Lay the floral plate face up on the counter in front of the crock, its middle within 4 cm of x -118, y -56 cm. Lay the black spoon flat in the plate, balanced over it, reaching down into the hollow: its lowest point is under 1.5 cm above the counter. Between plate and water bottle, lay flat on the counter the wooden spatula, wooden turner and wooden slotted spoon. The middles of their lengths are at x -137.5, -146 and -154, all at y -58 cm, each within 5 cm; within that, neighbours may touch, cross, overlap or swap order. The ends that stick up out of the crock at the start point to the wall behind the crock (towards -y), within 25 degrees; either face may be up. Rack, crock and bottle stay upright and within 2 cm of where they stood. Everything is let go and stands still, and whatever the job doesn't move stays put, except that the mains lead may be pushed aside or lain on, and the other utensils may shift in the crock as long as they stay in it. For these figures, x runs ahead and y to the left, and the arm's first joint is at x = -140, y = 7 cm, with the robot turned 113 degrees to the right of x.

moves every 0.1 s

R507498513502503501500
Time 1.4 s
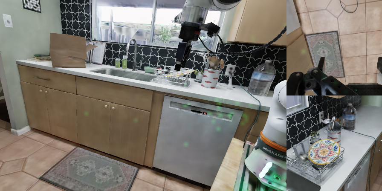C519 R538519396493599507455504411085e655447349

R513496525503506502500
R523493544506510504500
R531490558509514506500
R540487571512517507500
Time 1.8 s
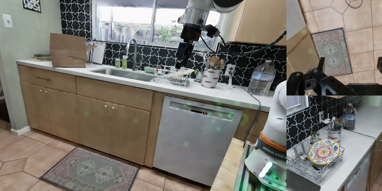C519 R543518408491599512447506415085e657447347

R546485578513520508500
R547485579513520508500
R547485577513520508500
R545486575513520508500
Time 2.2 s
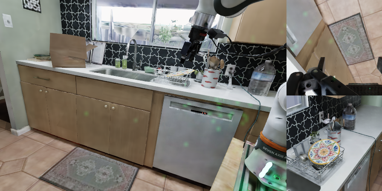C519 R554514430488596524433510426085e659449343

R543487573513520508500
R543487573513519508500
R543487573513519507500
R543487574512519507500
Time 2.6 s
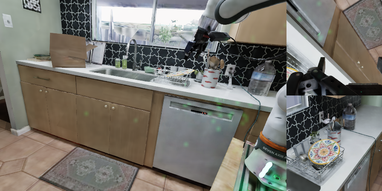C519 R569509456486591539418512444085e657449341

R541487574512520507500
R540488576511520507500
R539489578511519506500
R538487580511519506500
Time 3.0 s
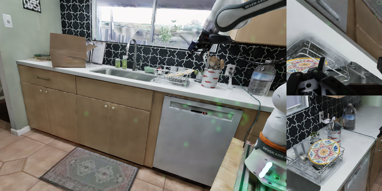C519 R582506477488585552408510461085e653448343

R537486582511519506500
R537485583511520506500
R537485584511520506500
R537485584511519507500
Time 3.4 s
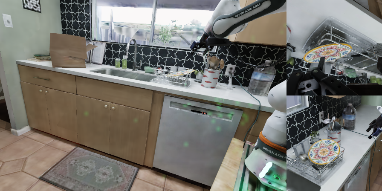C519 R594503500493578563402507481085e646445352

R537485584511519507500
R530487571509516505500
R523489558507513504500
R515490544505509503500
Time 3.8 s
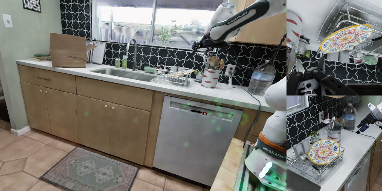C519 R603501518499572569400502496085e640444363

R511490535505507502500
R508490525504505501500
R506492517503504501500
R504493512502502500500
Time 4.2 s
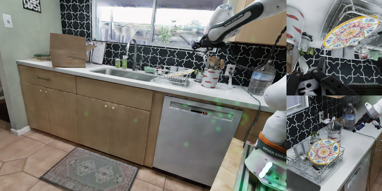C519 R605500524500571571400500500085e639444368

R503494509
R503494507
R503495507
R503495507
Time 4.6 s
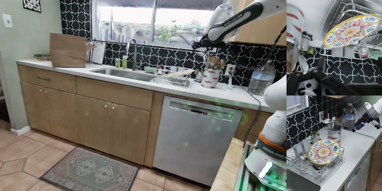C519 R605499525501570571400500501085e639444368

R502496506
R501498504
R500499502
hold
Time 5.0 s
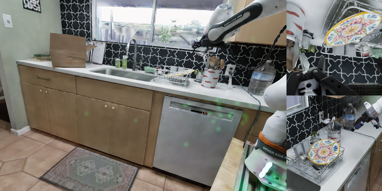C519 R606498526501570572400501501085e639444369

hold
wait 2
R506510507501503510500
R512520514502505520500
R519534521502507531460
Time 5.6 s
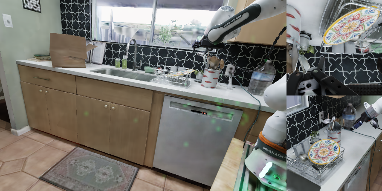C519 R606499528498568573400492504085e639444370

R519533517501506526460
R514531515501504524460
R510528512502503522460
R508523511502502521463
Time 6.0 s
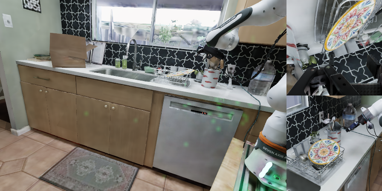C519 R613508535484565575407464512056e639445377

R509522509502502518471
R507519507502502514480
R508518509501502514489
R506517513502502516500
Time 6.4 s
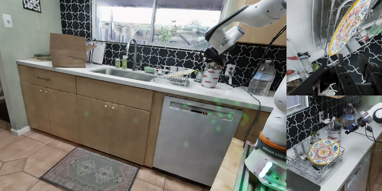C519 R617515538475559576418445516027e637446382

R509521517502503520500
R506519518503502519500
R510524525504503526500
R505528530505504527500
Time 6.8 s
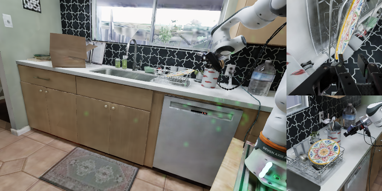C519 R621523541466552579435427520027e634448389

R503533535506504528500
R494532537505504521500
R485531537504503515500
R481523535504501509500
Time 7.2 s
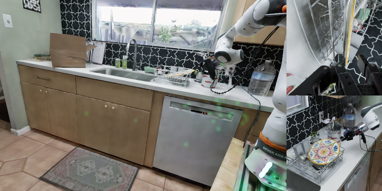C519 R620534550460542581454414522027e629453399

R480516534504500505500
R484507530504499501500
R487501527504499499500
R490498521503499500500
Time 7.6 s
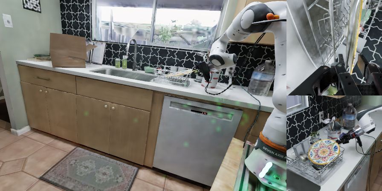C519 R616539557459541581455413521027e624458407

R492497517503500501500
R495496512
R496496509502501502500
R497495506502500502500
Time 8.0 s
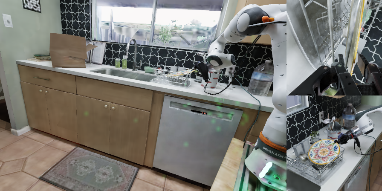C519 R615539560459541582454414520027e623460409

R497494504502500502500
R497494503502500503500
R497494503502500503500
R497495502
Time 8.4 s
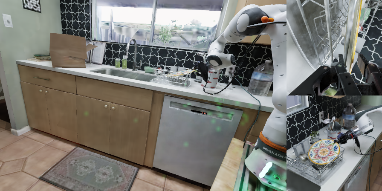C519 R614539561459540582455413520027e623460409

R498497501
R499499500
hold
hold
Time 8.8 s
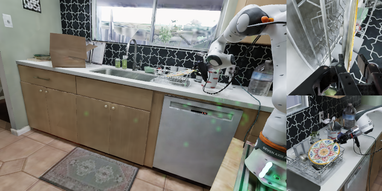C519 R614538561458538582457412519027e623460409

hold
hold
R500501500500500499472
R500501500500500499472
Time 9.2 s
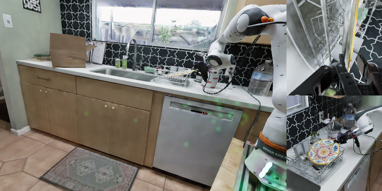C519 R614538561458538582456412519021e623460409

R500500500500500499475
R500500500500500500483
R500500500500500500492
R500500500500500500493
R501490499502501507493
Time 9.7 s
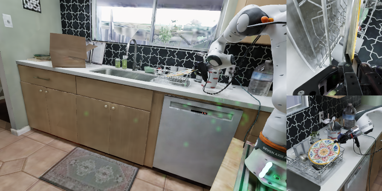C519 R614538561458538582456412518007e623460409

R501480498504501514493
R503466495507502524493
R506455490509502530493
R512457469508501527493
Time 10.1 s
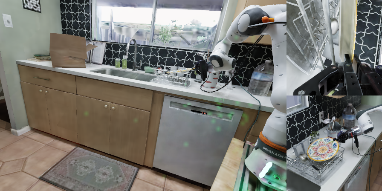C519 R614533563454526585473405515006e625460410

R515462449506500521493
R518473422504498512493
R520482402503497507493
R520485392502497505493
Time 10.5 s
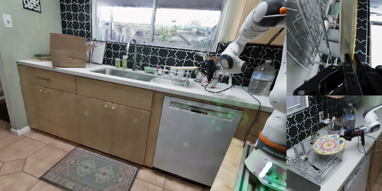C519 R623528547453517587485402511006e634452397

R519486388502496505493
R527486396502495505493
R535487406503494505493
R551490422503495505493
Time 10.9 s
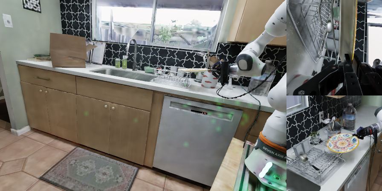C519 R635527523451516586485402511006e645445378

R563493435502495504493
R567498446501496504493
R566501452499496504493
R545515468498496504493
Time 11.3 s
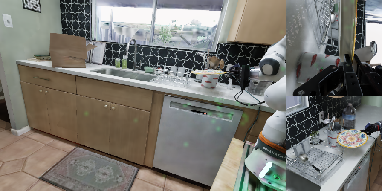C519 R656528510450515585483402508006e652445368

R527527482496496503493
R503542499495496502493
R489554512494496500493
R487550516495497499493
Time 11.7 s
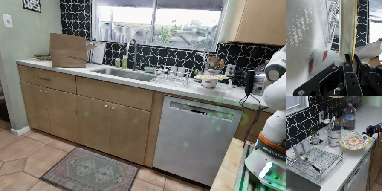C519 R663536506449517584484402510006e651445374

R492542517496498499493
R495525514497498499493
R498512510
R498501507
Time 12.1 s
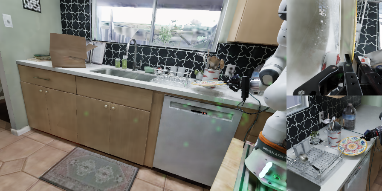C519 R662548509448522583480403514006e648448387

R497496504
R496495502
R496495501501500503493
R496496501
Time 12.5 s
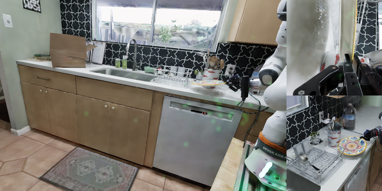C519 R661547510448521583481403513006e647448387

R498498500
hold
hold
hold
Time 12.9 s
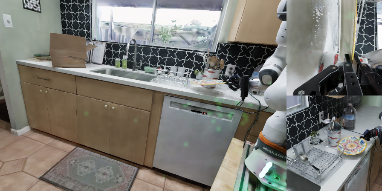C519 R661547510448520583481402512006e647448387

hold
hold
hold
hold
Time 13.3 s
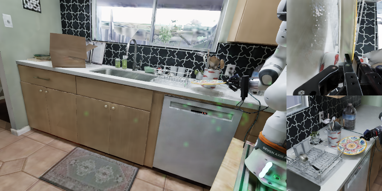C519 R661547510448520583482402513006e647448388

hold
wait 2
R500507503
R501515506
R502525509
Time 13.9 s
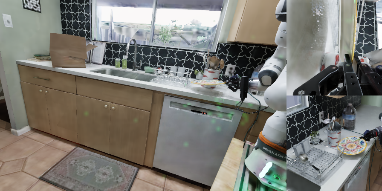C519 R661548510448519583484402513006e647448388

R503532511
R505534513499499497493
R506533514498499496493
R506528512494499494514
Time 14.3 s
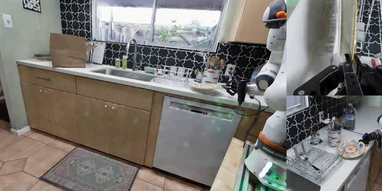C519 R661556512448520583486402515006e644452398

R505523509490499492511
R504517506487500492511
R502515503484500492500
R500513501484500492500
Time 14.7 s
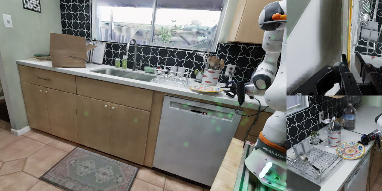C519 R662563514450533580480405526017e642453401

R500510500486500493500
R500506499490500494500
R501503498493500495500
R502502498495499496500
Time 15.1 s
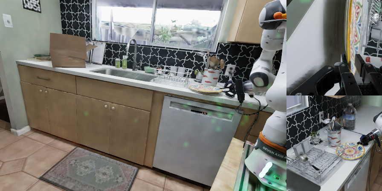C519 R661565514451540577478408534017e641453400

R502501498496499496500
R502500498497499496500
R502500498497499496500
R501499499498500497500
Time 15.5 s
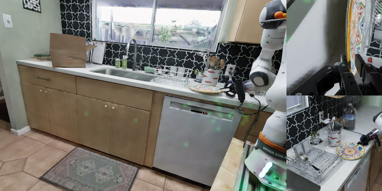C519 R662565514451543576476410535017e641452399

hold
hold
hold
R500501498
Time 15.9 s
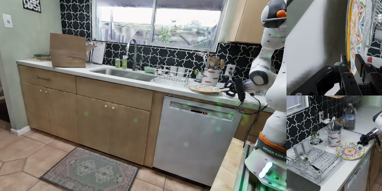C519 R662564514452544576474410536017e641452398

R501502498
R501502498
R500502498
R500502498
R505501492
R509500486
R515494477501499498500
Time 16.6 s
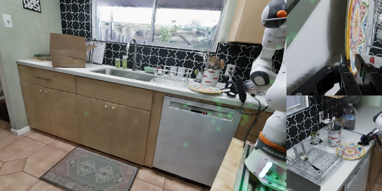C519 R663566512453546575474411538017e642451397

R518487471503499496500
R517469473507497486500
R514455476510496477500
R507439491514494466536
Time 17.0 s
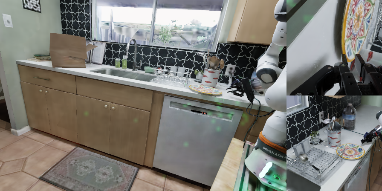C519 R671559506459551576459415535018e646448387

R499428504517491458536
R491428520518490454534
R489434530517489452526
R492441535515490451517
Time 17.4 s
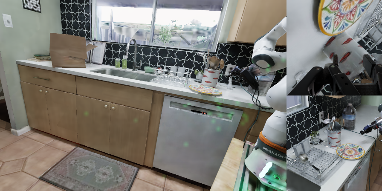C519 R671536512477551583423439516049e650445370

R496447539514491451509
R498451540513492452500
R500452540513492452500
R502458539511493455500
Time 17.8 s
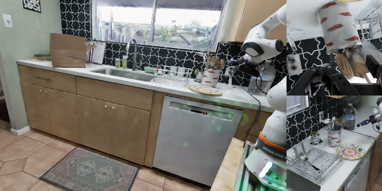C519 R670517521493544589402479503054e648445370

R503463539510494458500
R505474535507495465500
R505483530505497471500
R505495524502498480500
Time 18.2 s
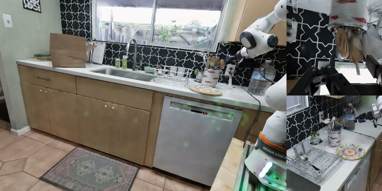C519 R670506527501536593401511497054e645445373

R503502518500499487500
R502507515499500492500
R500509512499500495500
R500509511499500496500
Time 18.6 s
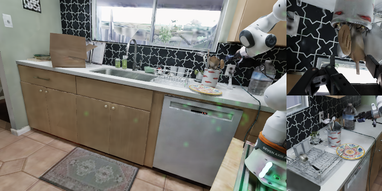C519 R671505529503535594401517497054e644445375

R500509510499500497500
R500509510499500497500
R500508509
R500506507
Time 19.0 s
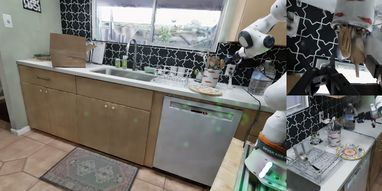C519 R671507531504536593402519497054e644445377

R500503504
hold
R501498499
R501497498
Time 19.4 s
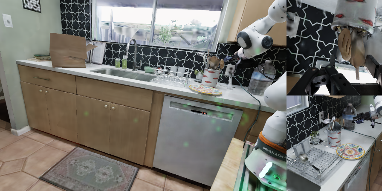C519 R671508532504536593402520497054e643445379

R500498498
R499499498
R499499498
R499499498
R499499498
R499499498
R499499498
R499503505
R500507512
R501513523
R502519534
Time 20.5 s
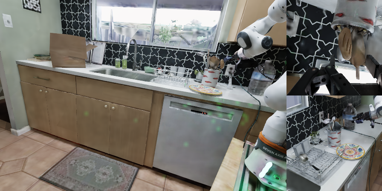C519 R671508534504535594402520496054e643446380

R503523543
R504525547498500501500
R504524547
R504521546
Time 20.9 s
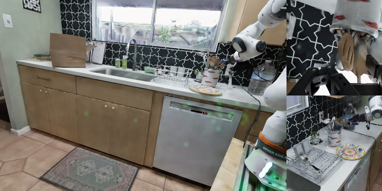C519 R671513543503536593402520495054e640448390

R504517540
R504514535
R503511528
R503509524
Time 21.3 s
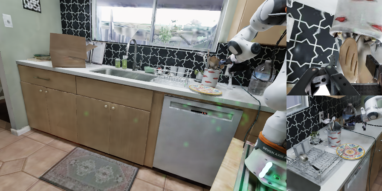C519 R672516550504536593402520496054e638451398

R502507518
R501506515
R500506512
R500505510
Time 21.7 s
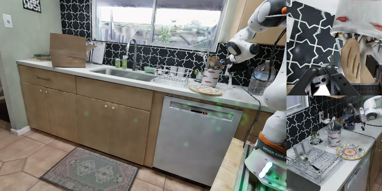C519 R672516552504536593402521496054e637453400

R500505509
R500505509
R500505508
R499505506
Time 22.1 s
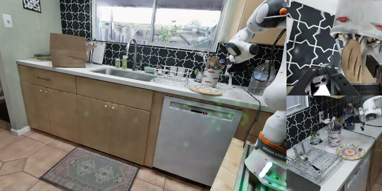C519 R672517554503537593402520496054e637453401

R499503503
hold
hold
R500497499
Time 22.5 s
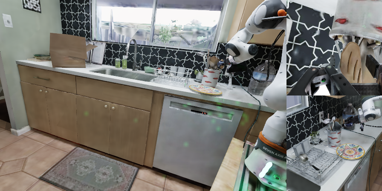C519 R672518555503537593402519496054e637454403

R500498498
R499499498
R499499498
R499499498
R499499498
R499499498
R499499498
R500499499500500500460
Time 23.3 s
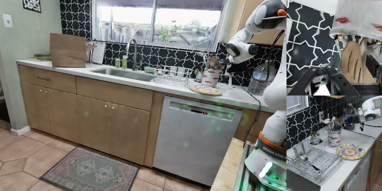C519 R672518555503537593402519496053e637454403

R500500499500500500460
R500500499500500500460
R500500499500500500460
R500500499500500500466
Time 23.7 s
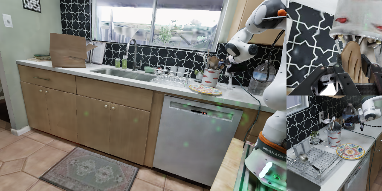C519 R672518555503537593402519496034e637454403

R500500499500500500466
R506493502500498502466
R512487504500497505490
R516473505500496508490
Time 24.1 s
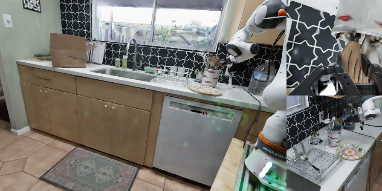C519 R674516556501537593402517494034e638454402

R518462504500495510490
R513447500500497507490
R507437497500498505490
R502428495500501503490
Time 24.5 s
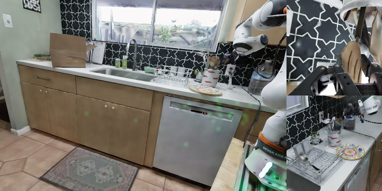C519 R679501557496538592401512491034e640452398

R501424495500502502490
R503428495500504501490
R504434497500505501490
R505449498500505501490
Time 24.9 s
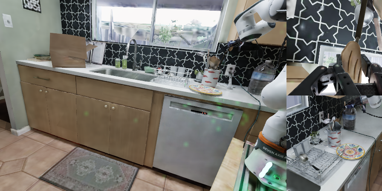C519 R680478555497538592401512492034e641449391

R505462500500505501490
R503478502500504501490
R502488503
R501495504
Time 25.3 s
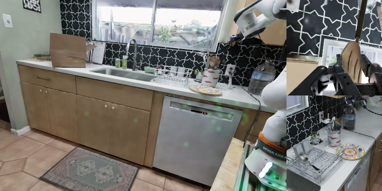C519 R680470554500539592401511495034e642448389

R501497504
R501498504
R501498504
R501498504
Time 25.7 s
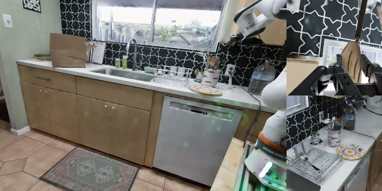C519 R681470554500539592401511495034e642448389

R501498504
R500498504
R500499504
R501500504
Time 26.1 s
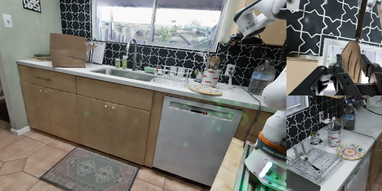C519 R680469554500538592401511496034e642448389

R502501504
R502502503
R502501502
hold
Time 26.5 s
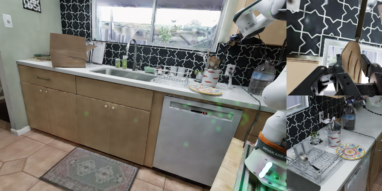C519 R681470555500539592401511496034e642448390

hold
hold
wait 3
R518501488494501500490
R536502477489503500490
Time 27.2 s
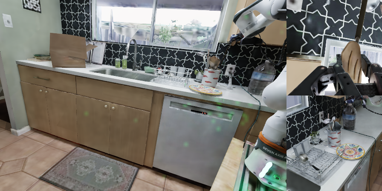C519 R683470555503540591401512498034e642448390

R551515461479505500490
R557527447472506501490
R547547441466507502490
R533562440464508503490
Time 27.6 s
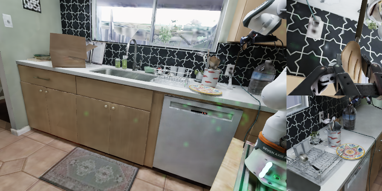C519 R701479542510564576401514502034e646448387

R522571444463509502490
R518576446463509502490
R520576447463510501490
R524575448463510500490
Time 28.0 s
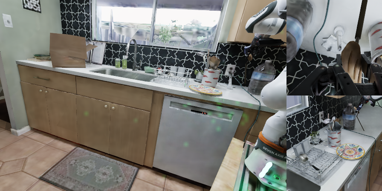C519 R707501526516588546401515506034e647448388

R528572454465510500490
R529570460467509499490
R530568474473507499490
R531567485478506499490
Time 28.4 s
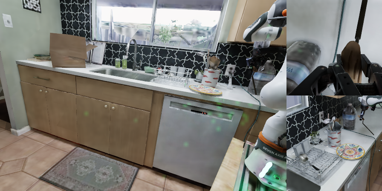C519 R716523514520597516402518510034e647452398

R528562500485504500490
R525557510489502501490
R518548521494501502490
R513542528497499503490
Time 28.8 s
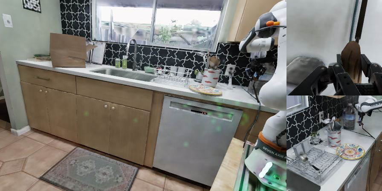C519 R724540516522597504403522513034e647460411

R509539531499498503490
R509539532501497503490
R509542528501497503490
R510546525501497504490
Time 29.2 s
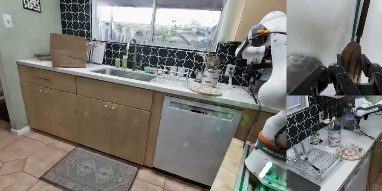C519 R726551524523597503403522513034e649468420

R509544520501497504490
R508541516501497504490
R506533511501497504490
R503526508501497504490
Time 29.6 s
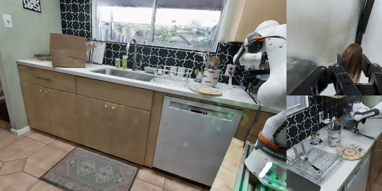C519 R729563527523597503403523512034e651474426

R501519506502497504490
R500514505502497504490
R499510504502497504490
R498507504502497504490
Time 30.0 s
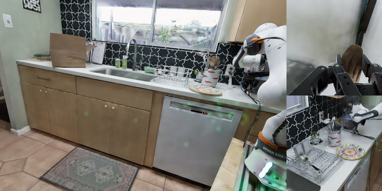C519 R730566528523597503403523512034e652476427

R498505504502497504490
R498505503502497504490
R498504503501498504490
R498505502501498504490
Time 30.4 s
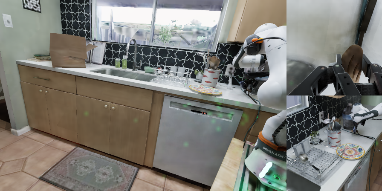C519 R730567528522597504403522512033e652476427

R498504502501498504490
R499503501501498503490
hold
hold
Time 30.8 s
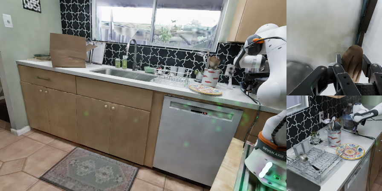C519 R730568529519598505402519510033e653476427

hold
hold
hold
hold
R500499500500501500522
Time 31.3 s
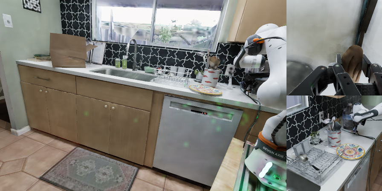C519 R730568529519598505402519510033e653476427

R500498500500501500522
R500498500500501500522
R500499499499501500517
R500499499499501500508
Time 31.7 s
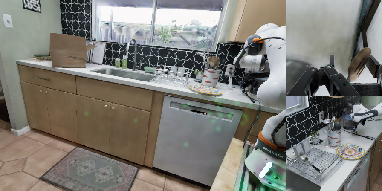C519 R730568529519598506402519510055e653476427

hold
hold
R499500498
R499500498
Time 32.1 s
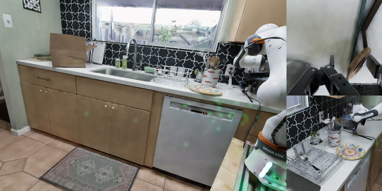C519 R730568529519598505402519510055e654477427

R500500498
hold
hold
R499488497502499500500
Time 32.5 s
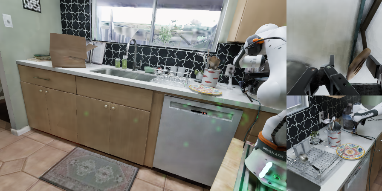C519 R729568529519598505402518510055e654477427

R497477496504497501500
R492463496508492504500
R486452496512488507500
R476449497519481512464
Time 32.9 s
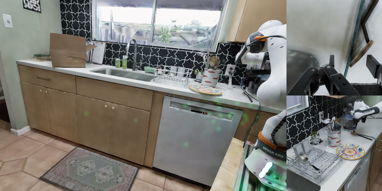C519 R729559531516598512401515507054e654473424

R468449499524476516464
R460457503529472518467
R456464506532469519475
R455469507533469518485
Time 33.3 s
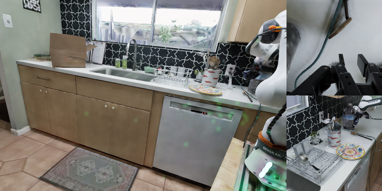C519 R720545535488591540402495482023e658464414

R457471507533470516493
R457470508532471515500
R454468509531471515500
R450465513531471515500
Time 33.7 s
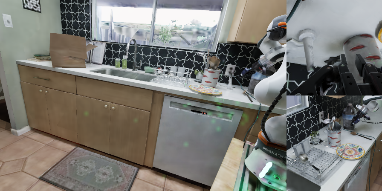C519 R707536539457569558413487452019e663463409

R448461519532471515500
R445460527532472515500
R444461534532473515500
R452470533528476513500
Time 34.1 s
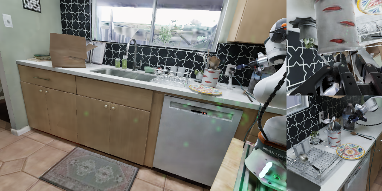C519 R689523546430540559433491427019e668466411

R461477530524480511500
R473484524519485508500
R481487519515489506500
R490492513511493504500
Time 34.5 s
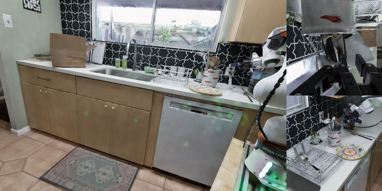C519 R680517552419524553445498417019e673473417

R495495508508496502500
R498498505506498500500
R499499503504499500500
R498500502503499500500
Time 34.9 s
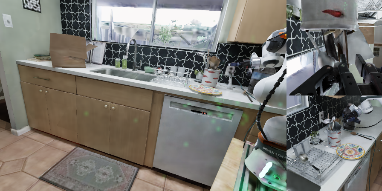C519 R679516553417520552447500415019e674476418

R498501501
R498502501
R499502501
hold
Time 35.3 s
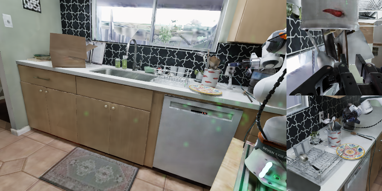C519 R679516554416519551448502415019e675477419

hold
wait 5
R494502503
R488504507
R480506511
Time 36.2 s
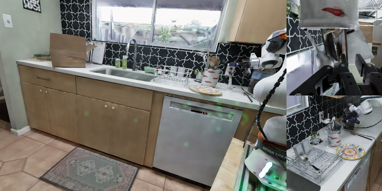C519 R677516554416518551449502414019e674477419

R475509516
R473510519
R473511520499502498500
R475511519499502498500
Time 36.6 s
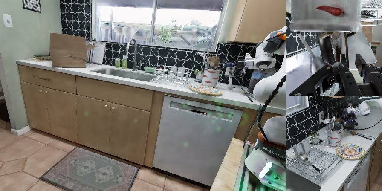C519 R669518558415518550450502414019e672478421

R477510519500503498500
R481509517500503498500
R483508515500502498500
R487507512
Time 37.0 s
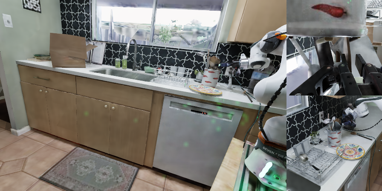C519 R663519562415518550450502414019e670478422

R491506511
R495505509500502498500
R497505508500503498500
R499504507500503498500
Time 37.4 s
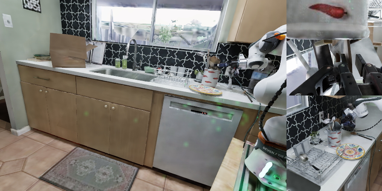C519 R661520563415518550449502414019e669479423

R499504506
R499504505
R498504505
R498504504
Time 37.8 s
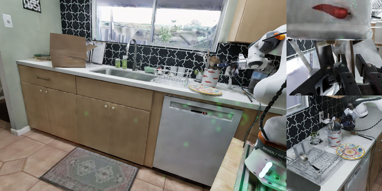C519 R661520564416518551448503414019e669479423

R498503502
R500502500
R501502499
R502501498
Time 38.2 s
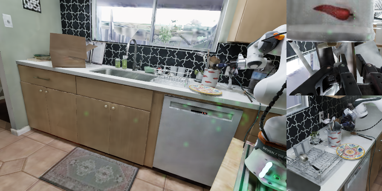C519 R661520565417519552448503415019e669479424

R501501498
hold
R499500498
R498499499
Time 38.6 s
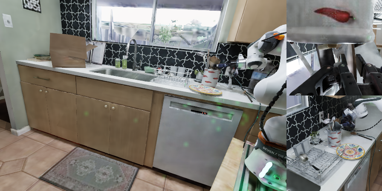C519 R661521565417519552447503415019e669479423

R499499499
hold
hold
hold
R499499499499499500480
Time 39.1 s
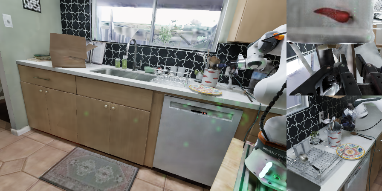C519 R661521565417519552447503415018e668479424

R499499499499499500480
R499499499499499500482
R499499499499499500491
R499499499499499500494
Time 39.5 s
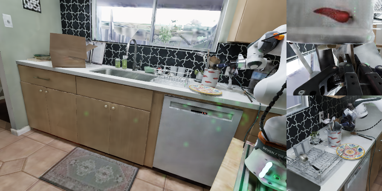C519 R661521565417519552447503415005e668478423

R499499499499500500494
R500490498499499501494
R501481497
R501466494
R502453493
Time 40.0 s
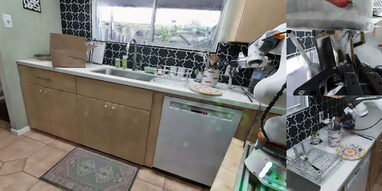C519 R661517564416519552448503415005e668477423

R500441489498502502494
R498434487498505502494
R496430484498508502494
R495429482498511502494
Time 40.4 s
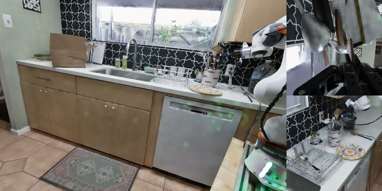C519 R660498562417518553446503416005e665470418

R496435485498514501494
R497443487498515500494
R497458490498513500494
R498471492498512501494
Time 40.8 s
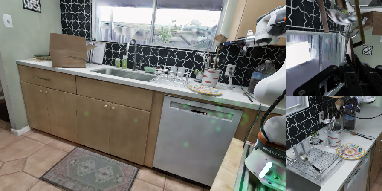C519 R659476558425519563436504423005e659459407

R500486496498509502494
R501496498499506502494
R501502501499504502494
R502504502499503502494
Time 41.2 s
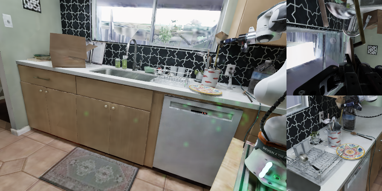C519 R659472557427519566433503426005e656457404

R501504503499503502494
R501503503499503501494
R501502504500503501494
R500501503
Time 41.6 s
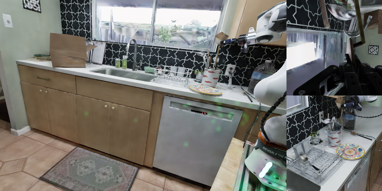C519 R659473557428519567432503426005e656456404

R500501502
hold
hold
hold
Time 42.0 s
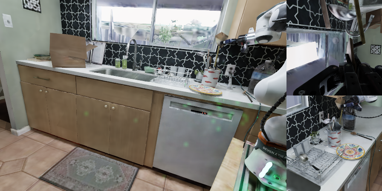C519 R659473557429519568431502428005e656456403

hold
hold
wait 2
R509500482494502501494
R519500464489505501494
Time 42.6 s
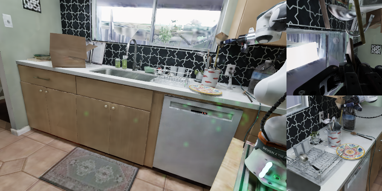C519 R659473557429519568431501428005e656456403

R534509443479509502494
R544517427472512502494
R547536432468513502494
R544553443466513503494
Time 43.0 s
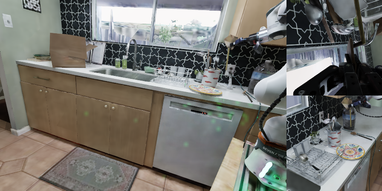C519 R672477543438533571422485439005e653450392

R542569458464513504494
R542579470463513505494
R544580475463514505494
R547577477464514505494
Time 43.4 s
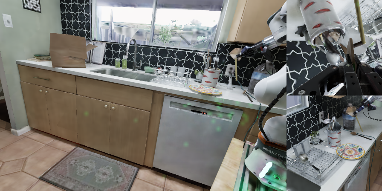C519 R687500530447558563415462463005e654450390

R550574478464514505494
R550572477464514505494
R552570478463514504494
R553569480463514504494
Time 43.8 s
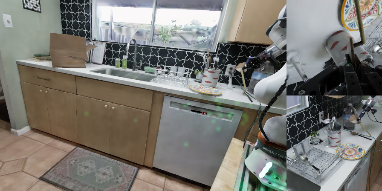C519 R699520522453573550413451489005e658452395

R549569487467513504494
R546571494471511503494
R538571505477508502494
R532570513481505502494
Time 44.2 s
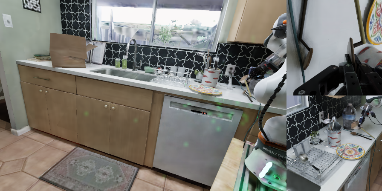C519 R710540518456583534415449514005e665460405

R519562519486503501494
R510554522489501501494
R500540522493500500494
R494529522496499499494
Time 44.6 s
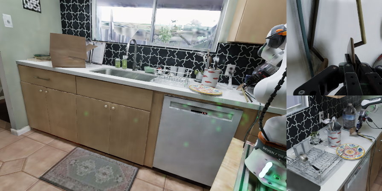C519 R713557523454584528417448521005e670469414

R494520518497499498494
R497516514
R501512510
R505510507
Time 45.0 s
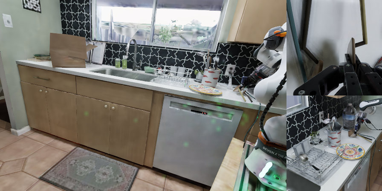C519 R709561526454585527416449520005e669471417

R507509505
R507508505
R507508505
R507508505
R506508504
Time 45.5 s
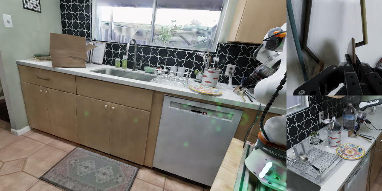C519 R710561527455585527416449521005e669472417

R505506502
R503503501
hold
hold
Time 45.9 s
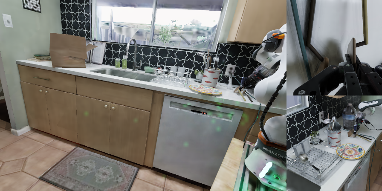C519 R711563528456586526416451522005e670474419

R499499497
R498499497
R498499497
R498499497
R498498497
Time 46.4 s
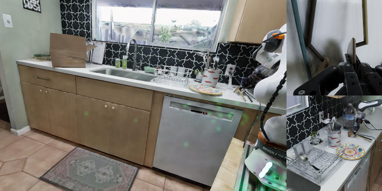C519 R711563528456586525416451522005e670474419

R498498498
R499498498
R499498499
R500498499
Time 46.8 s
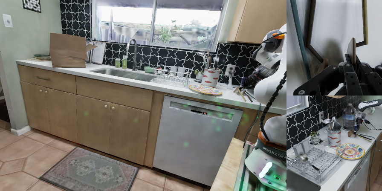C519 R711563528456586525416451522005e670474419

R500498499501500501540
R500498499501500501540
R500498499501500501540
R499498500501500500531
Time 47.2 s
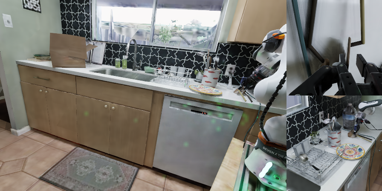C519 R711563528456586525416450522027e670474419

R498498500501500500523
R498498500501500500514
R498498500501500500506
R498499500
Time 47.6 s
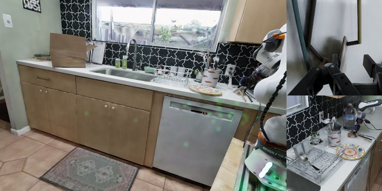C519 R711563528456586525416450522045e670474419

R498500500
R498501500
R498501499
hold
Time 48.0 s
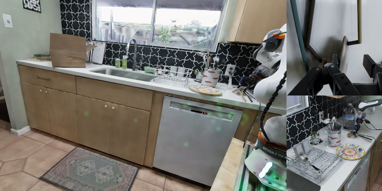C519 R711563528455586525416450521045e670474419

hold
hold
hold
R502501502
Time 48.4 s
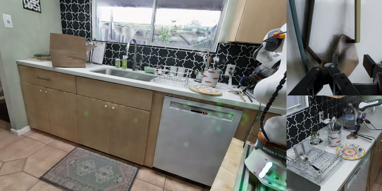C519 R711563527455586525416450521045e670473418

R502501502
R507492498501500499500
R512483494501500497500
R514469490503499495500
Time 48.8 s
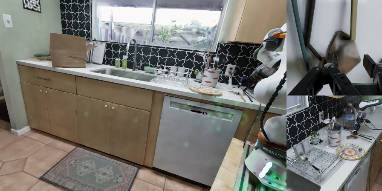C519 R712560527456586527415451521045e669472417

R514458488503498493500
R499449491505497489500
R485444495505496486500
R461444504506495483500
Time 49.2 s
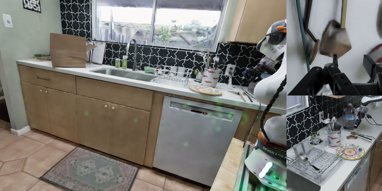C519 R712545528464587532411458515045e665465411

R442445512507495481500
R434447514507496481500
R434449513507497482500
R439449512507498482500
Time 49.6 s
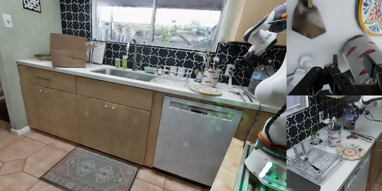C519 R694529534476589539404472505045e654456403

R444449511507499482500
R446449513507499483500
R447449514507499483500
R448451519508499482500
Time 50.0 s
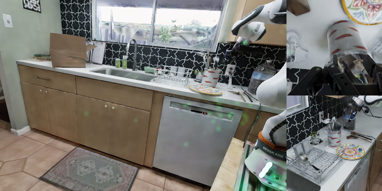C519 R675512539490588546401489499045e646450395

R449452524509498480500
R449458533512497477500
R450464541514497474500
R458474544514497475500
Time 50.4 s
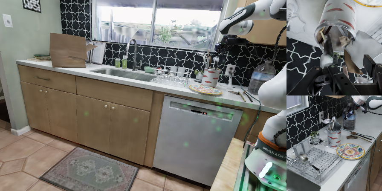C519 R655497548509580559402517492045e640449392

R466483544513497477500
R479489539510498482500
R488492535508500485500
R497493528506501491500
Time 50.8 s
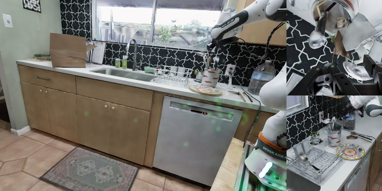C519 R645494555519572567407534490045e638450394

R502494523504502494500
R505495518503503497500
R507495516502504498500
R506496515502504498500
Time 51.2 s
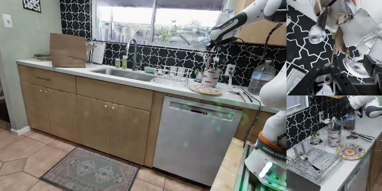C519 R644493557521570569408538490045e638451396

R506497514502504498500
R506497514502504498500
R505498512501503499500
R503497510
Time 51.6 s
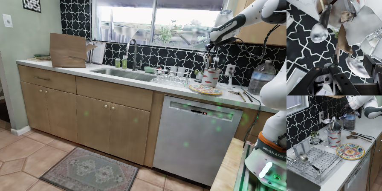C519 R645493559523569569408539492045e637451397

R502496505
R501497501
R501498498
R501499496
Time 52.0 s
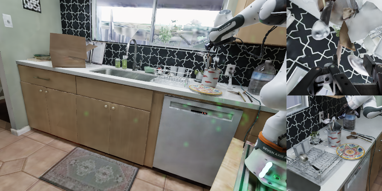C519 R646492562524568569408539493045e637452399

R500500496
R500501496
R500501497
R500501497
R500500497
R500500497
R500500497
R501507502
R503514507
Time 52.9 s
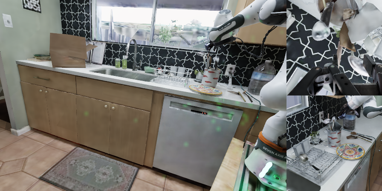C519 R646492561525568569408540493045e637452400

R505523514
R507529522
R508531528
R509529534
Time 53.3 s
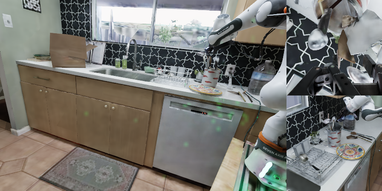C519 R648501564525570567409540493045e637454403

R508522534503500500500
R507516532504500501500
R506510528504499501500
R505506524504499501500
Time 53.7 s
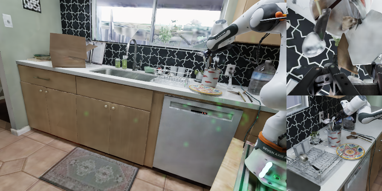C519 R649506569526570567409540493045e637458409

R504503520503499501500
R503501517503499501500
R502500514503499501500
R502500513503499501500
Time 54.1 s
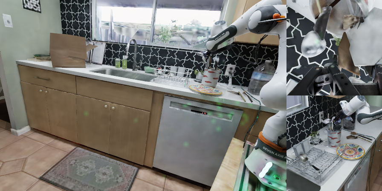C519 R650507571526569567409541493045e637459411

R502500512503499502500
R502500511503499502500
R502501510
R500501507
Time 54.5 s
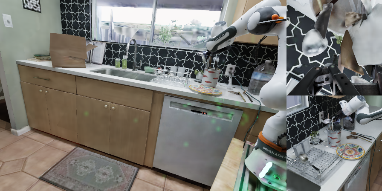C519 R651507573525568569408540494045e637460412

R498501504
R497500502
R498499500
hold
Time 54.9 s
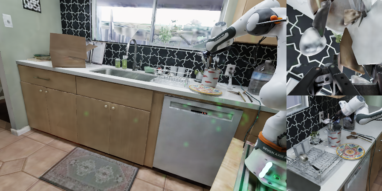C519 R650507574524568569408539494045e637460413

hold
R501500498
R500500498
R500500498
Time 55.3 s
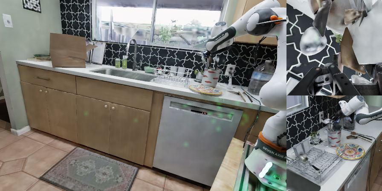C519 R650507574524568569408539494045e637460413

R500500498
R500500498
R500500498
R500500498
R500500498499500500460
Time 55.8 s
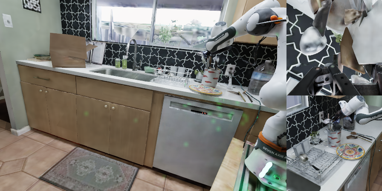C519 R650507574524568569408539493044e637460413

R499500499499500500460
R499500499499500500460
R500500499499500500463
R500500499500501500464
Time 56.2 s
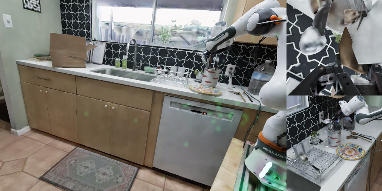C519 R650507574524568569408539493036e637460413

R500500499500501500464
R500491498
R500483497501501502490
R500470496503501504490
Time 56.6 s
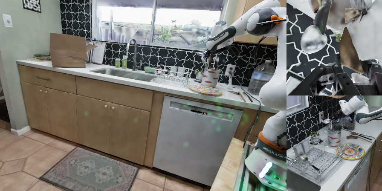C519 R650506574524568569408539493036e637460413

R501460494504500505490
R497453494502500503490
R493450494
R486447496498500498490
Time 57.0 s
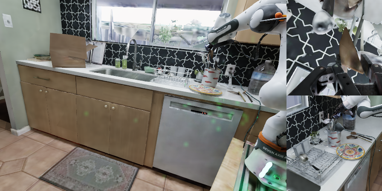C519 R649491572522567571407536495036e638458409

R481445499497500497490
R480444501498500496490
R480443502500500496490
R481442502503500496490
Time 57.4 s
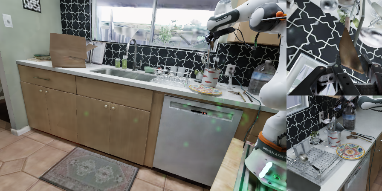C519 R645476570523568570408538494036e636458409

R482442503504500496490
R485443501507500495490
R488443498509501494490
R494449493510501493490
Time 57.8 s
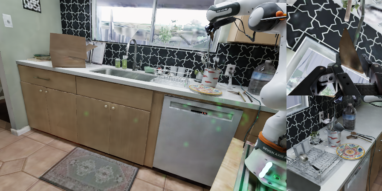C519 R639458569524563574409540494036e635458409

R500454486511502493490
R504463484510503495490
R504470485510503496490
R504484489508503498490
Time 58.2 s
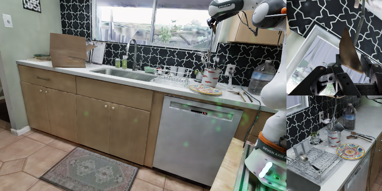C519 R638444564527555579411546498036e634455404

R502493493506502498490
R502499497504502499490
R501501499503502499490
R501501500503502500490
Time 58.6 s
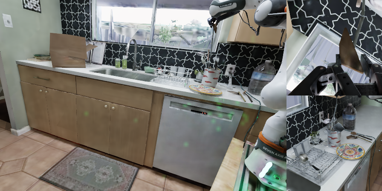C519 R639443563528554579412547499036e634454402

R501500500504502500490
R502500500504502500490
R501499500504502500490
R501500499503501500490
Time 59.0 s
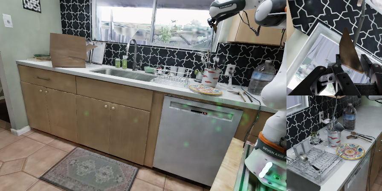C519 R639443563529552580412547501036e634454402

hold
hold
hold
hold
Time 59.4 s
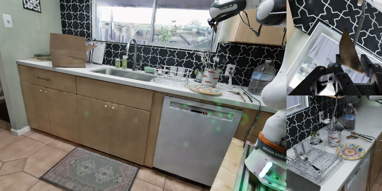C519 R639443563529551581412547502036e634453400

hold
hold
hold
R504500481496500501490
R509500460493501502490
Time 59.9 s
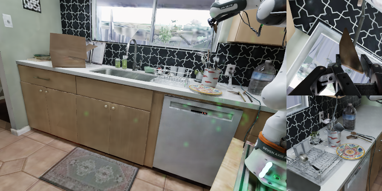C519 R639443562529551581412547502036e635453400

R518506434487501505490
R526512414482500507490
R536529418478499509490
R543545430476498510490
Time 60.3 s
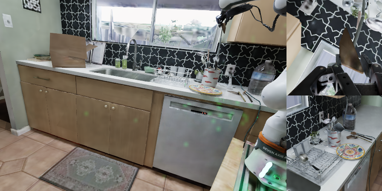C519 R649445542527565571408540499036e638447385

R550562448475497511490
R554572463475497511490
R554572470475497511490
R552568471476497511490
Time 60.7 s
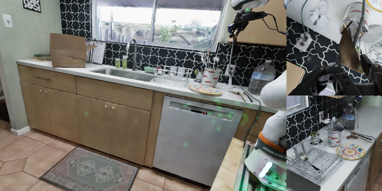C519 R668466528520583552404528492036e642446380

R549562472477496511490
R547558473477496511490
R547557474477496511490
R548556476477496511490
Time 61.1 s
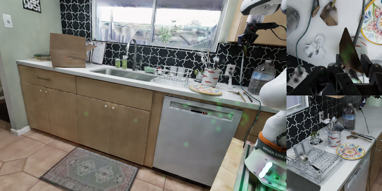C519 R685486517510595530402515488036e644447384

R543557485480496510490
R537558493483496510490
R526562506487496508490
R517565514490496506490
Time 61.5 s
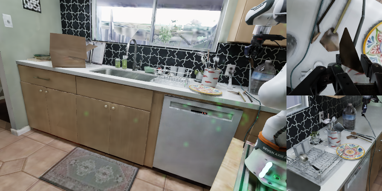C519 R697506511503599513401504487036e647450393

R508560526493496505490
R503554536495496504490
R498542549499496503490
R494532559501496502490
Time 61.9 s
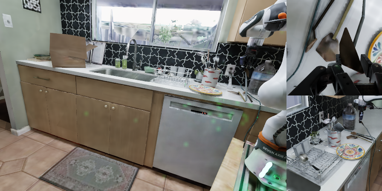C519 R698523518500600507401501486036e648455404

R492529564502496502490
R492530564502496502490
R494535561502497502490
R496540558502498502490
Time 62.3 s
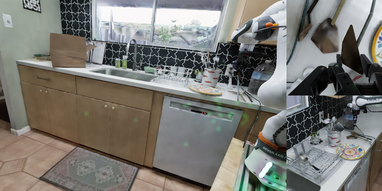C519 R695531530500600507401501484034e648462414

R497544552502498502466
R496547548502499502468
R496550544502499502468
R495552540502499503468
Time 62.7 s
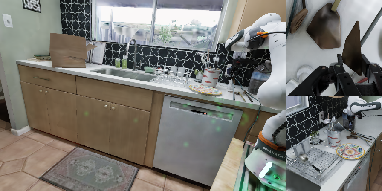C519 R694545540501600506401502483031e649472424

R496551536503500503490
R497550533503500503490
R497543528503500503490
R497537524503500504490
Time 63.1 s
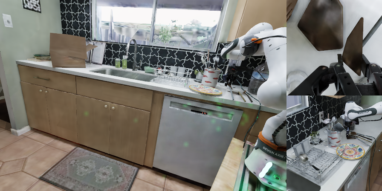C519 R694562546502600506402503482030e650480430

R497529520503500504490
R497523518503500504490
R497518516503500504490
R497515516503500504490
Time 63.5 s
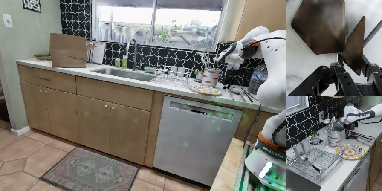C519 R694568547502600506402503482030e650483432

R497511515503500504490
R497508515503500504490
R496506514503500504490
R496504514503500504490
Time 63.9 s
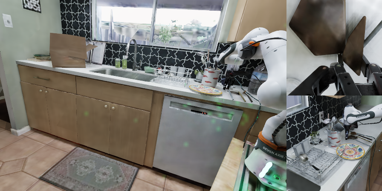C519 R694570548502600506402503482030e650484433

R496504514503500504490
R497504514503500504490
R498503512502500503490
R500502509
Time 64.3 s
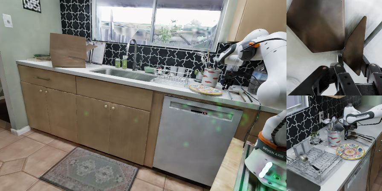C519 R693571550499600508401501483030e651485433

R500500506
R499499502
R498498499
R498498497
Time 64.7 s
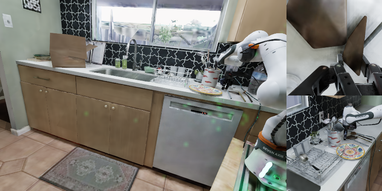C519 R693571552499600509401500483030e652487434

R499498496
R499499496
R499499496
R499499496
R500499497
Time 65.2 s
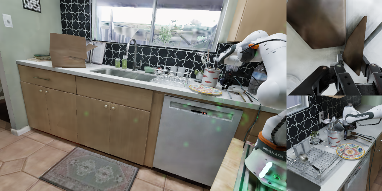C519 R693571552499600509401500483030e652487434

R500498497
R500498498
R500498498
R500498498500500500514
R500498498500500500514
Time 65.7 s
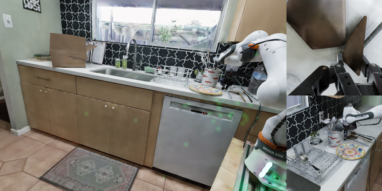C519 R693571551498600508401500483032e652487434

R500498498500500500514
R500498498500500500509
hold
hold
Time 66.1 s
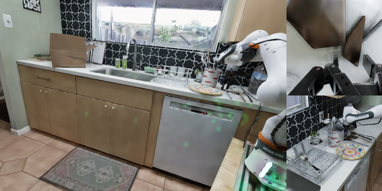C519 R693570551498600509401500483044e652487434

R500501498
R500502498
R500501499
R500501499
hold
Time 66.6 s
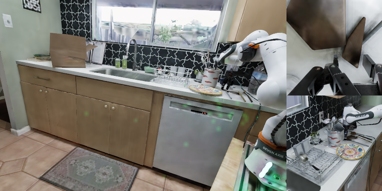C519 R693571551498600508401500483044e652487434

hold
hold
R500488499502499500500
R501477497504499500500
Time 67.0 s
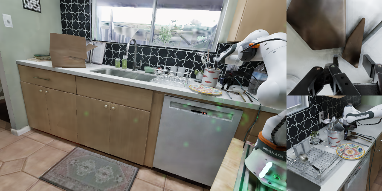C519 R693570551498600508402500482044e652485433

R501463495509498501500
R501453493514496501500
R496448491522494502500
R491446488529492503500
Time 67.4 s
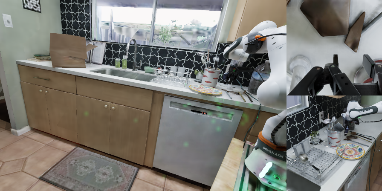C519 R695556552497597524402502478044e651474426

R483451485536490505500
R478456482541488505500
R477456481542488504500
R480458481538489502500
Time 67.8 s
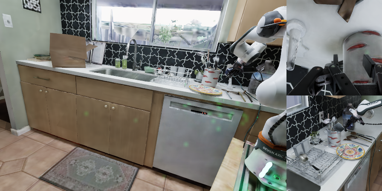C519 R690543552486581557405505469044e650460411

R486466484528493500500
R485459492528493499500
R490467498520495499500
R486457505525494500500
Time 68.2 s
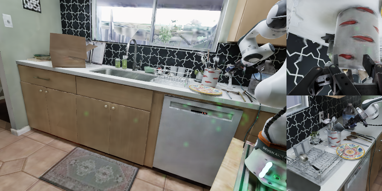C519 R683531548478558579408514464044e650454401

R486454509525494500500
R483450512526493501500
R486457511522494501500
R490464509518495501500
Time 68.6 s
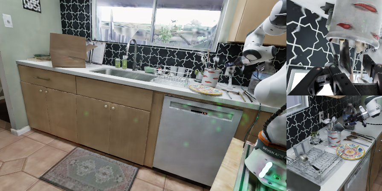C519 R678519551473539588409521463044e649452397

R495476507512496500500
R499485505507497500500
R501491504504498500500
R502494503
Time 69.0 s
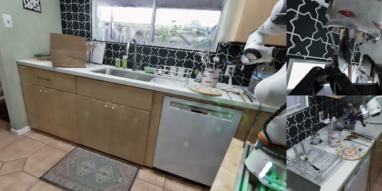C519 R676514552470531590411525462044e649452396

R503495503
R503495503
R503495503
R503496503
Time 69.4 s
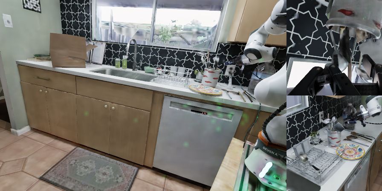C519 R676514551470530590411525462044e650452396

R502497503
R501497504
R501498504
R501499504
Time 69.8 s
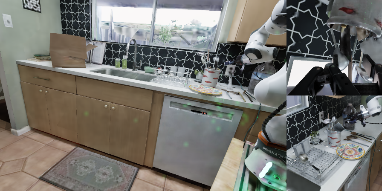C519 R676513552469529591411525462044e650452396

R501500503
R501501502
R501502502
R501502502
R501502502
R501502502
R501502502
R501501501
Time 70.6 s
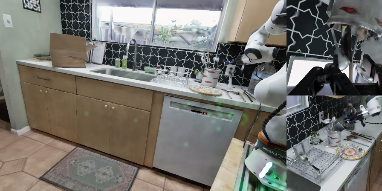C519 R677513552469529591411525462044e650452397

hold
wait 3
R497505507
R494510515
R490517527
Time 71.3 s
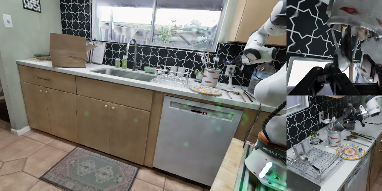C519 R676513553469529591411524462044e650452398

R487523537
R487524541
R488522542
R491516538500502498500
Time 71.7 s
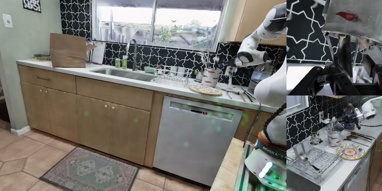C519 R672520564468529590411523461044e652458407

R493511534500502498500
R496507527500502498500
R497504521500502498500
R498503515
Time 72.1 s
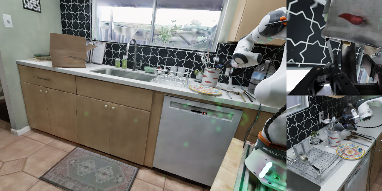C519 R670522570468529590411523461044e653462413

R498502510
R499501506
R499501504
R498501503
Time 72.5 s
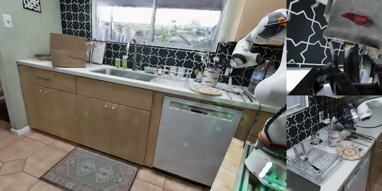C519 R670523572469529591411524462044e653463414

R498501502
R498501501
hold
hold
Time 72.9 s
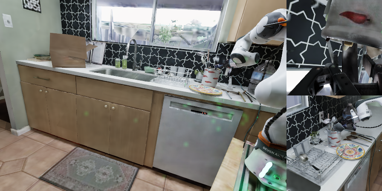C519 R669523573470529591411525462044e652463414

hold
hold
hold
hold
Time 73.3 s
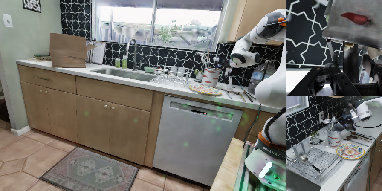C519 R670523573470530591411525463044e652463414

hold
hold
hold
R499499500500500500460
R500499500500500500460
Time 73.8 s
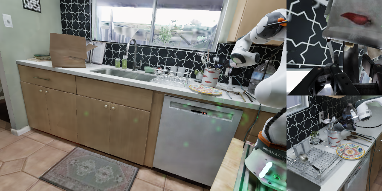C519 R670523573470530591411525463042e652463414

R500499500500500500460
R500499500500500500467
R500499500500500500474
R500499500500500500474
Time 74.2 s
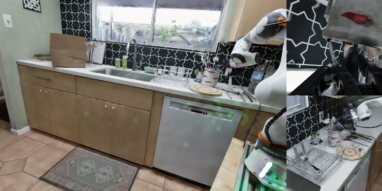C519 R670523573470530591411525463026e652463414

R500499500500500500474
R495497494504499498490
R490495488508498496490
R483492480513497494490
R477489471517496492490
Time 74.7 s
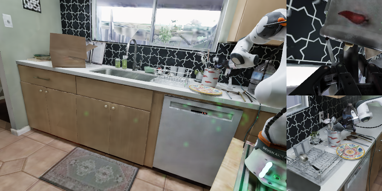C519 R667523572470524593411529464026e652462414

R481479468514497491490
R486470468511498491490
R495456471506500493490
R500446475502502494490
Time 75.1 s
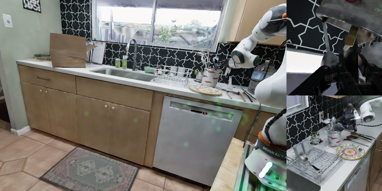C519 R664517568471518594414537466026e650459409

R503439477500503496490
R503436479498503498490
R502432481497502500490
R502430484497502501490
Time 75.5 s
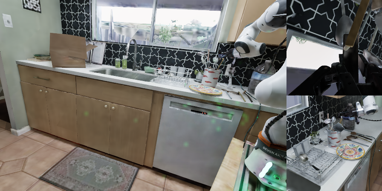C519 R666498565473518595414539468026e647454401

R503436487497502501490
R503443489498502501490
R502457491
R501469493498501501490
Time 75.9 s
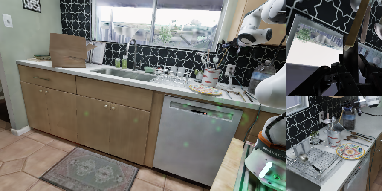C519 R667478562475519595413537469026e645451395

R501483495
R500492496
R499498496
R499500496
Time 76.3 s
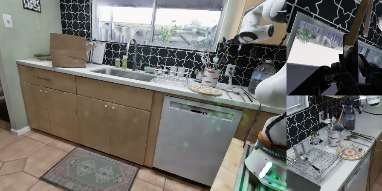C519 R668473562475520595412536469026e645450394

R499500496
R499500496
R499500496
R498500496
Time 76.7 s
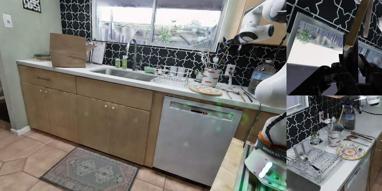C519 R668473562475520595412536469026e645450394

R498500497
R499500497
R499501497
R499502497
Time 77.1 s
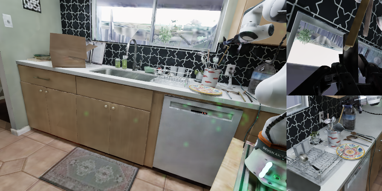C519 R667473561475520595412537469026e645450394

R500503497
R500502498
hold
hold
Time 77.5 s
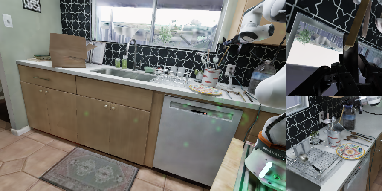C519 R667474561475521595412536469026e645450393

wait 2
R504498479495502501490
R508497458490504502490
R508501437482508504490
R504501445485507504490
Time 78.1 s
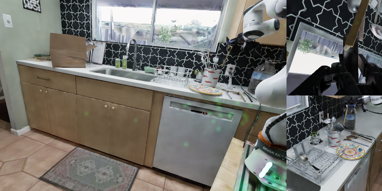C519 R670473552479531593410532469026e643447386

R500507438481508505490
R499510453486506504490
R494530464480508505490
R493533477482507505490
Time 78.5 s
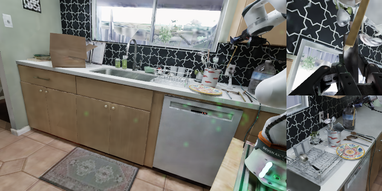C519 R670476538485546588407524472026e640445374

R488548484476509506490
R490541490480507505490
R486552492474510507490
R490541495480508506490
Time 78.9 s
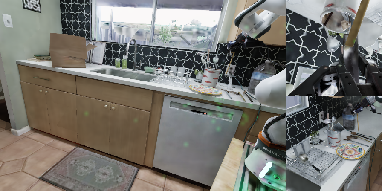C519 R666489534490564576404514476026e639445374

R487556496473511507490
R485568495466514508490
R483578493460517509490
R483578497460518510490
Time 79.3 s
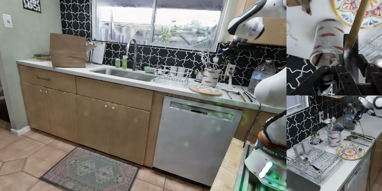C519 R659511528494586550401501488026e640446379

R484576500460518510490
R485574511467515509490
R484573520473512508490
R482572531481508506490
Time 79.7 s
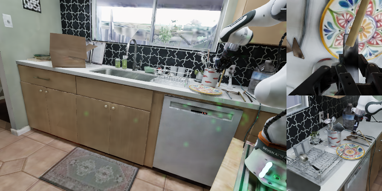C519 R655531525494597523400493503026e644449393

R481571537487505505490
R484564537491503504490
R487558536494502503490
R492551532497501502490
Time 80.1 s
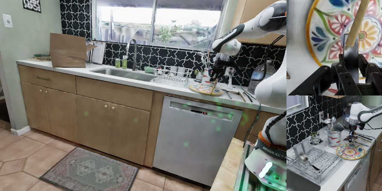C519 R650554533492599511401491508026e647458409

R495546530
R496539523
R497534518
R497526515
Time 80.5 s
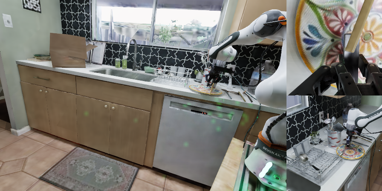C519 R648565536491599510401490508026e648463415

R498521513
R498514511
R499510510
R499508510
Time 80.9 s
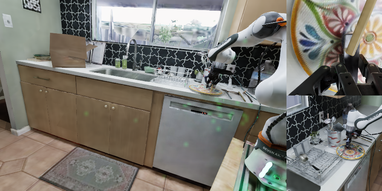C519 R648567537491599510401490508026e648464417

R500507510
R500507510
R500506509
R500505508
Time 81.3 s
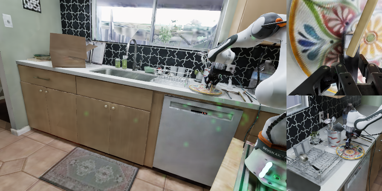C519 R648569537491599510401490509026e648465418

R500502506
R500500504
hold
hold
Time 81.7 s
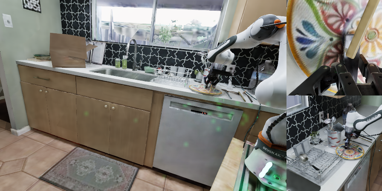C519 R648570540491599511401490509026e649466419

R499498498
R499499497
R499499497
R500499497
R500499497
R500499497
R500499497
R500498497500500500514
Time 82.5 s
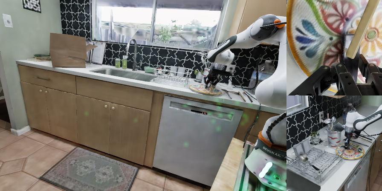C519 R648569540491599511401490509026e649467419

R500498497500500500514
R500498497500500500514
R500498497500500500509
R500498497
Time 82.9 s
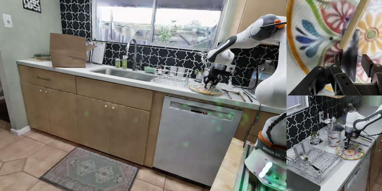C519 R648569540491599511401490509040e649466419

R500499497
R500499496
R499500496
R499500497
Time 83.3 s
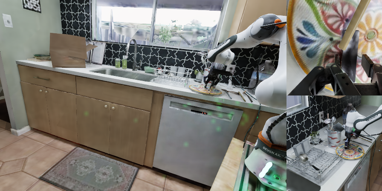C519 R648569539491599511401490509040e648466419

hold
hold
hold
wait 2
R501485500
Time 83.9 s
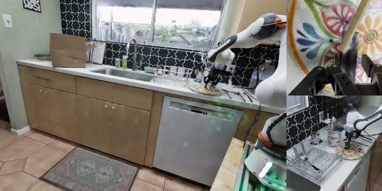C519 R648569539491599511401490509040e648465418

R503470498
R507448489502502500500
R511432480502503499500
R517425464505506496500
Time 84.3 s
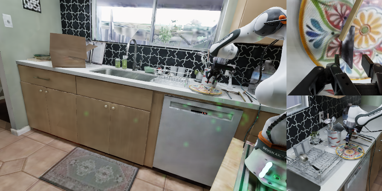C519 R650555538492599515401491511040e647460411

R521425450507509495500
R523429439509512493500
R524432433510513493500
R522440437511512492500
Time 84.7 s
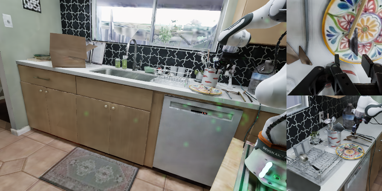C519 R657532523500597523402495521040e642449391

R521446443510510492500
R517459456508508493500
R515469467507506494500
R511483481505504495500
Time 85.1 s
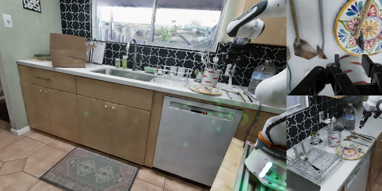C519 R661517509507595531404497529040e638444372

R509492491503502496500
R507499499502501496500
R507501503501500497500
R506501505501500497500
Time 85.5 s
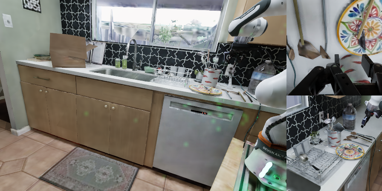C519 R662517507508594532405498531040e637444368

R506500506501500497500
R506499506501500497500
R506498506501500497500
R504499506
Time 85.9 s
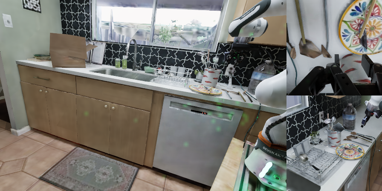C519 R663516507509594532405499531040e637444368

R502500505
R500500504
R500501504
R500501503
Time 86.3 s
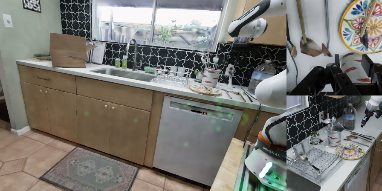C519 R663516507511594533405500531040e637444368

R500501503
R500500503
R500499502
R500498502
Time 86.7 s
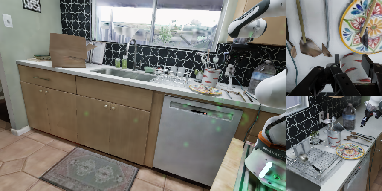C519 R663517508511594533405500531040e637444369

R500498501
hold
hold
hold
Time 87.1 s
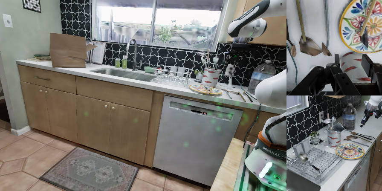C519 R663516509511594533405500531040e637444369

hold
hold
hold
hold
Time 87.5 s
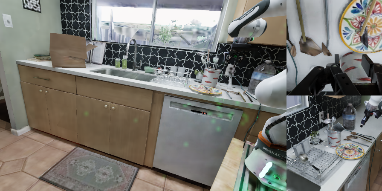C519 R663516509511594533405500531040e637444369

hold
hold
hold
hold
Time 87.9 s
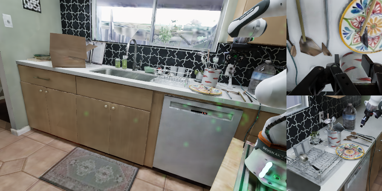C519 R663516509511594533405500531040e637444369

hold
hold
hold
hold
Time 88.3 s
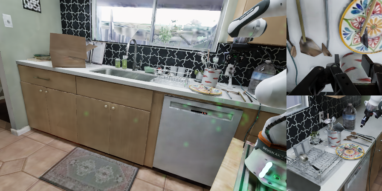C519 R663516508511594533405500531040e637444369

done
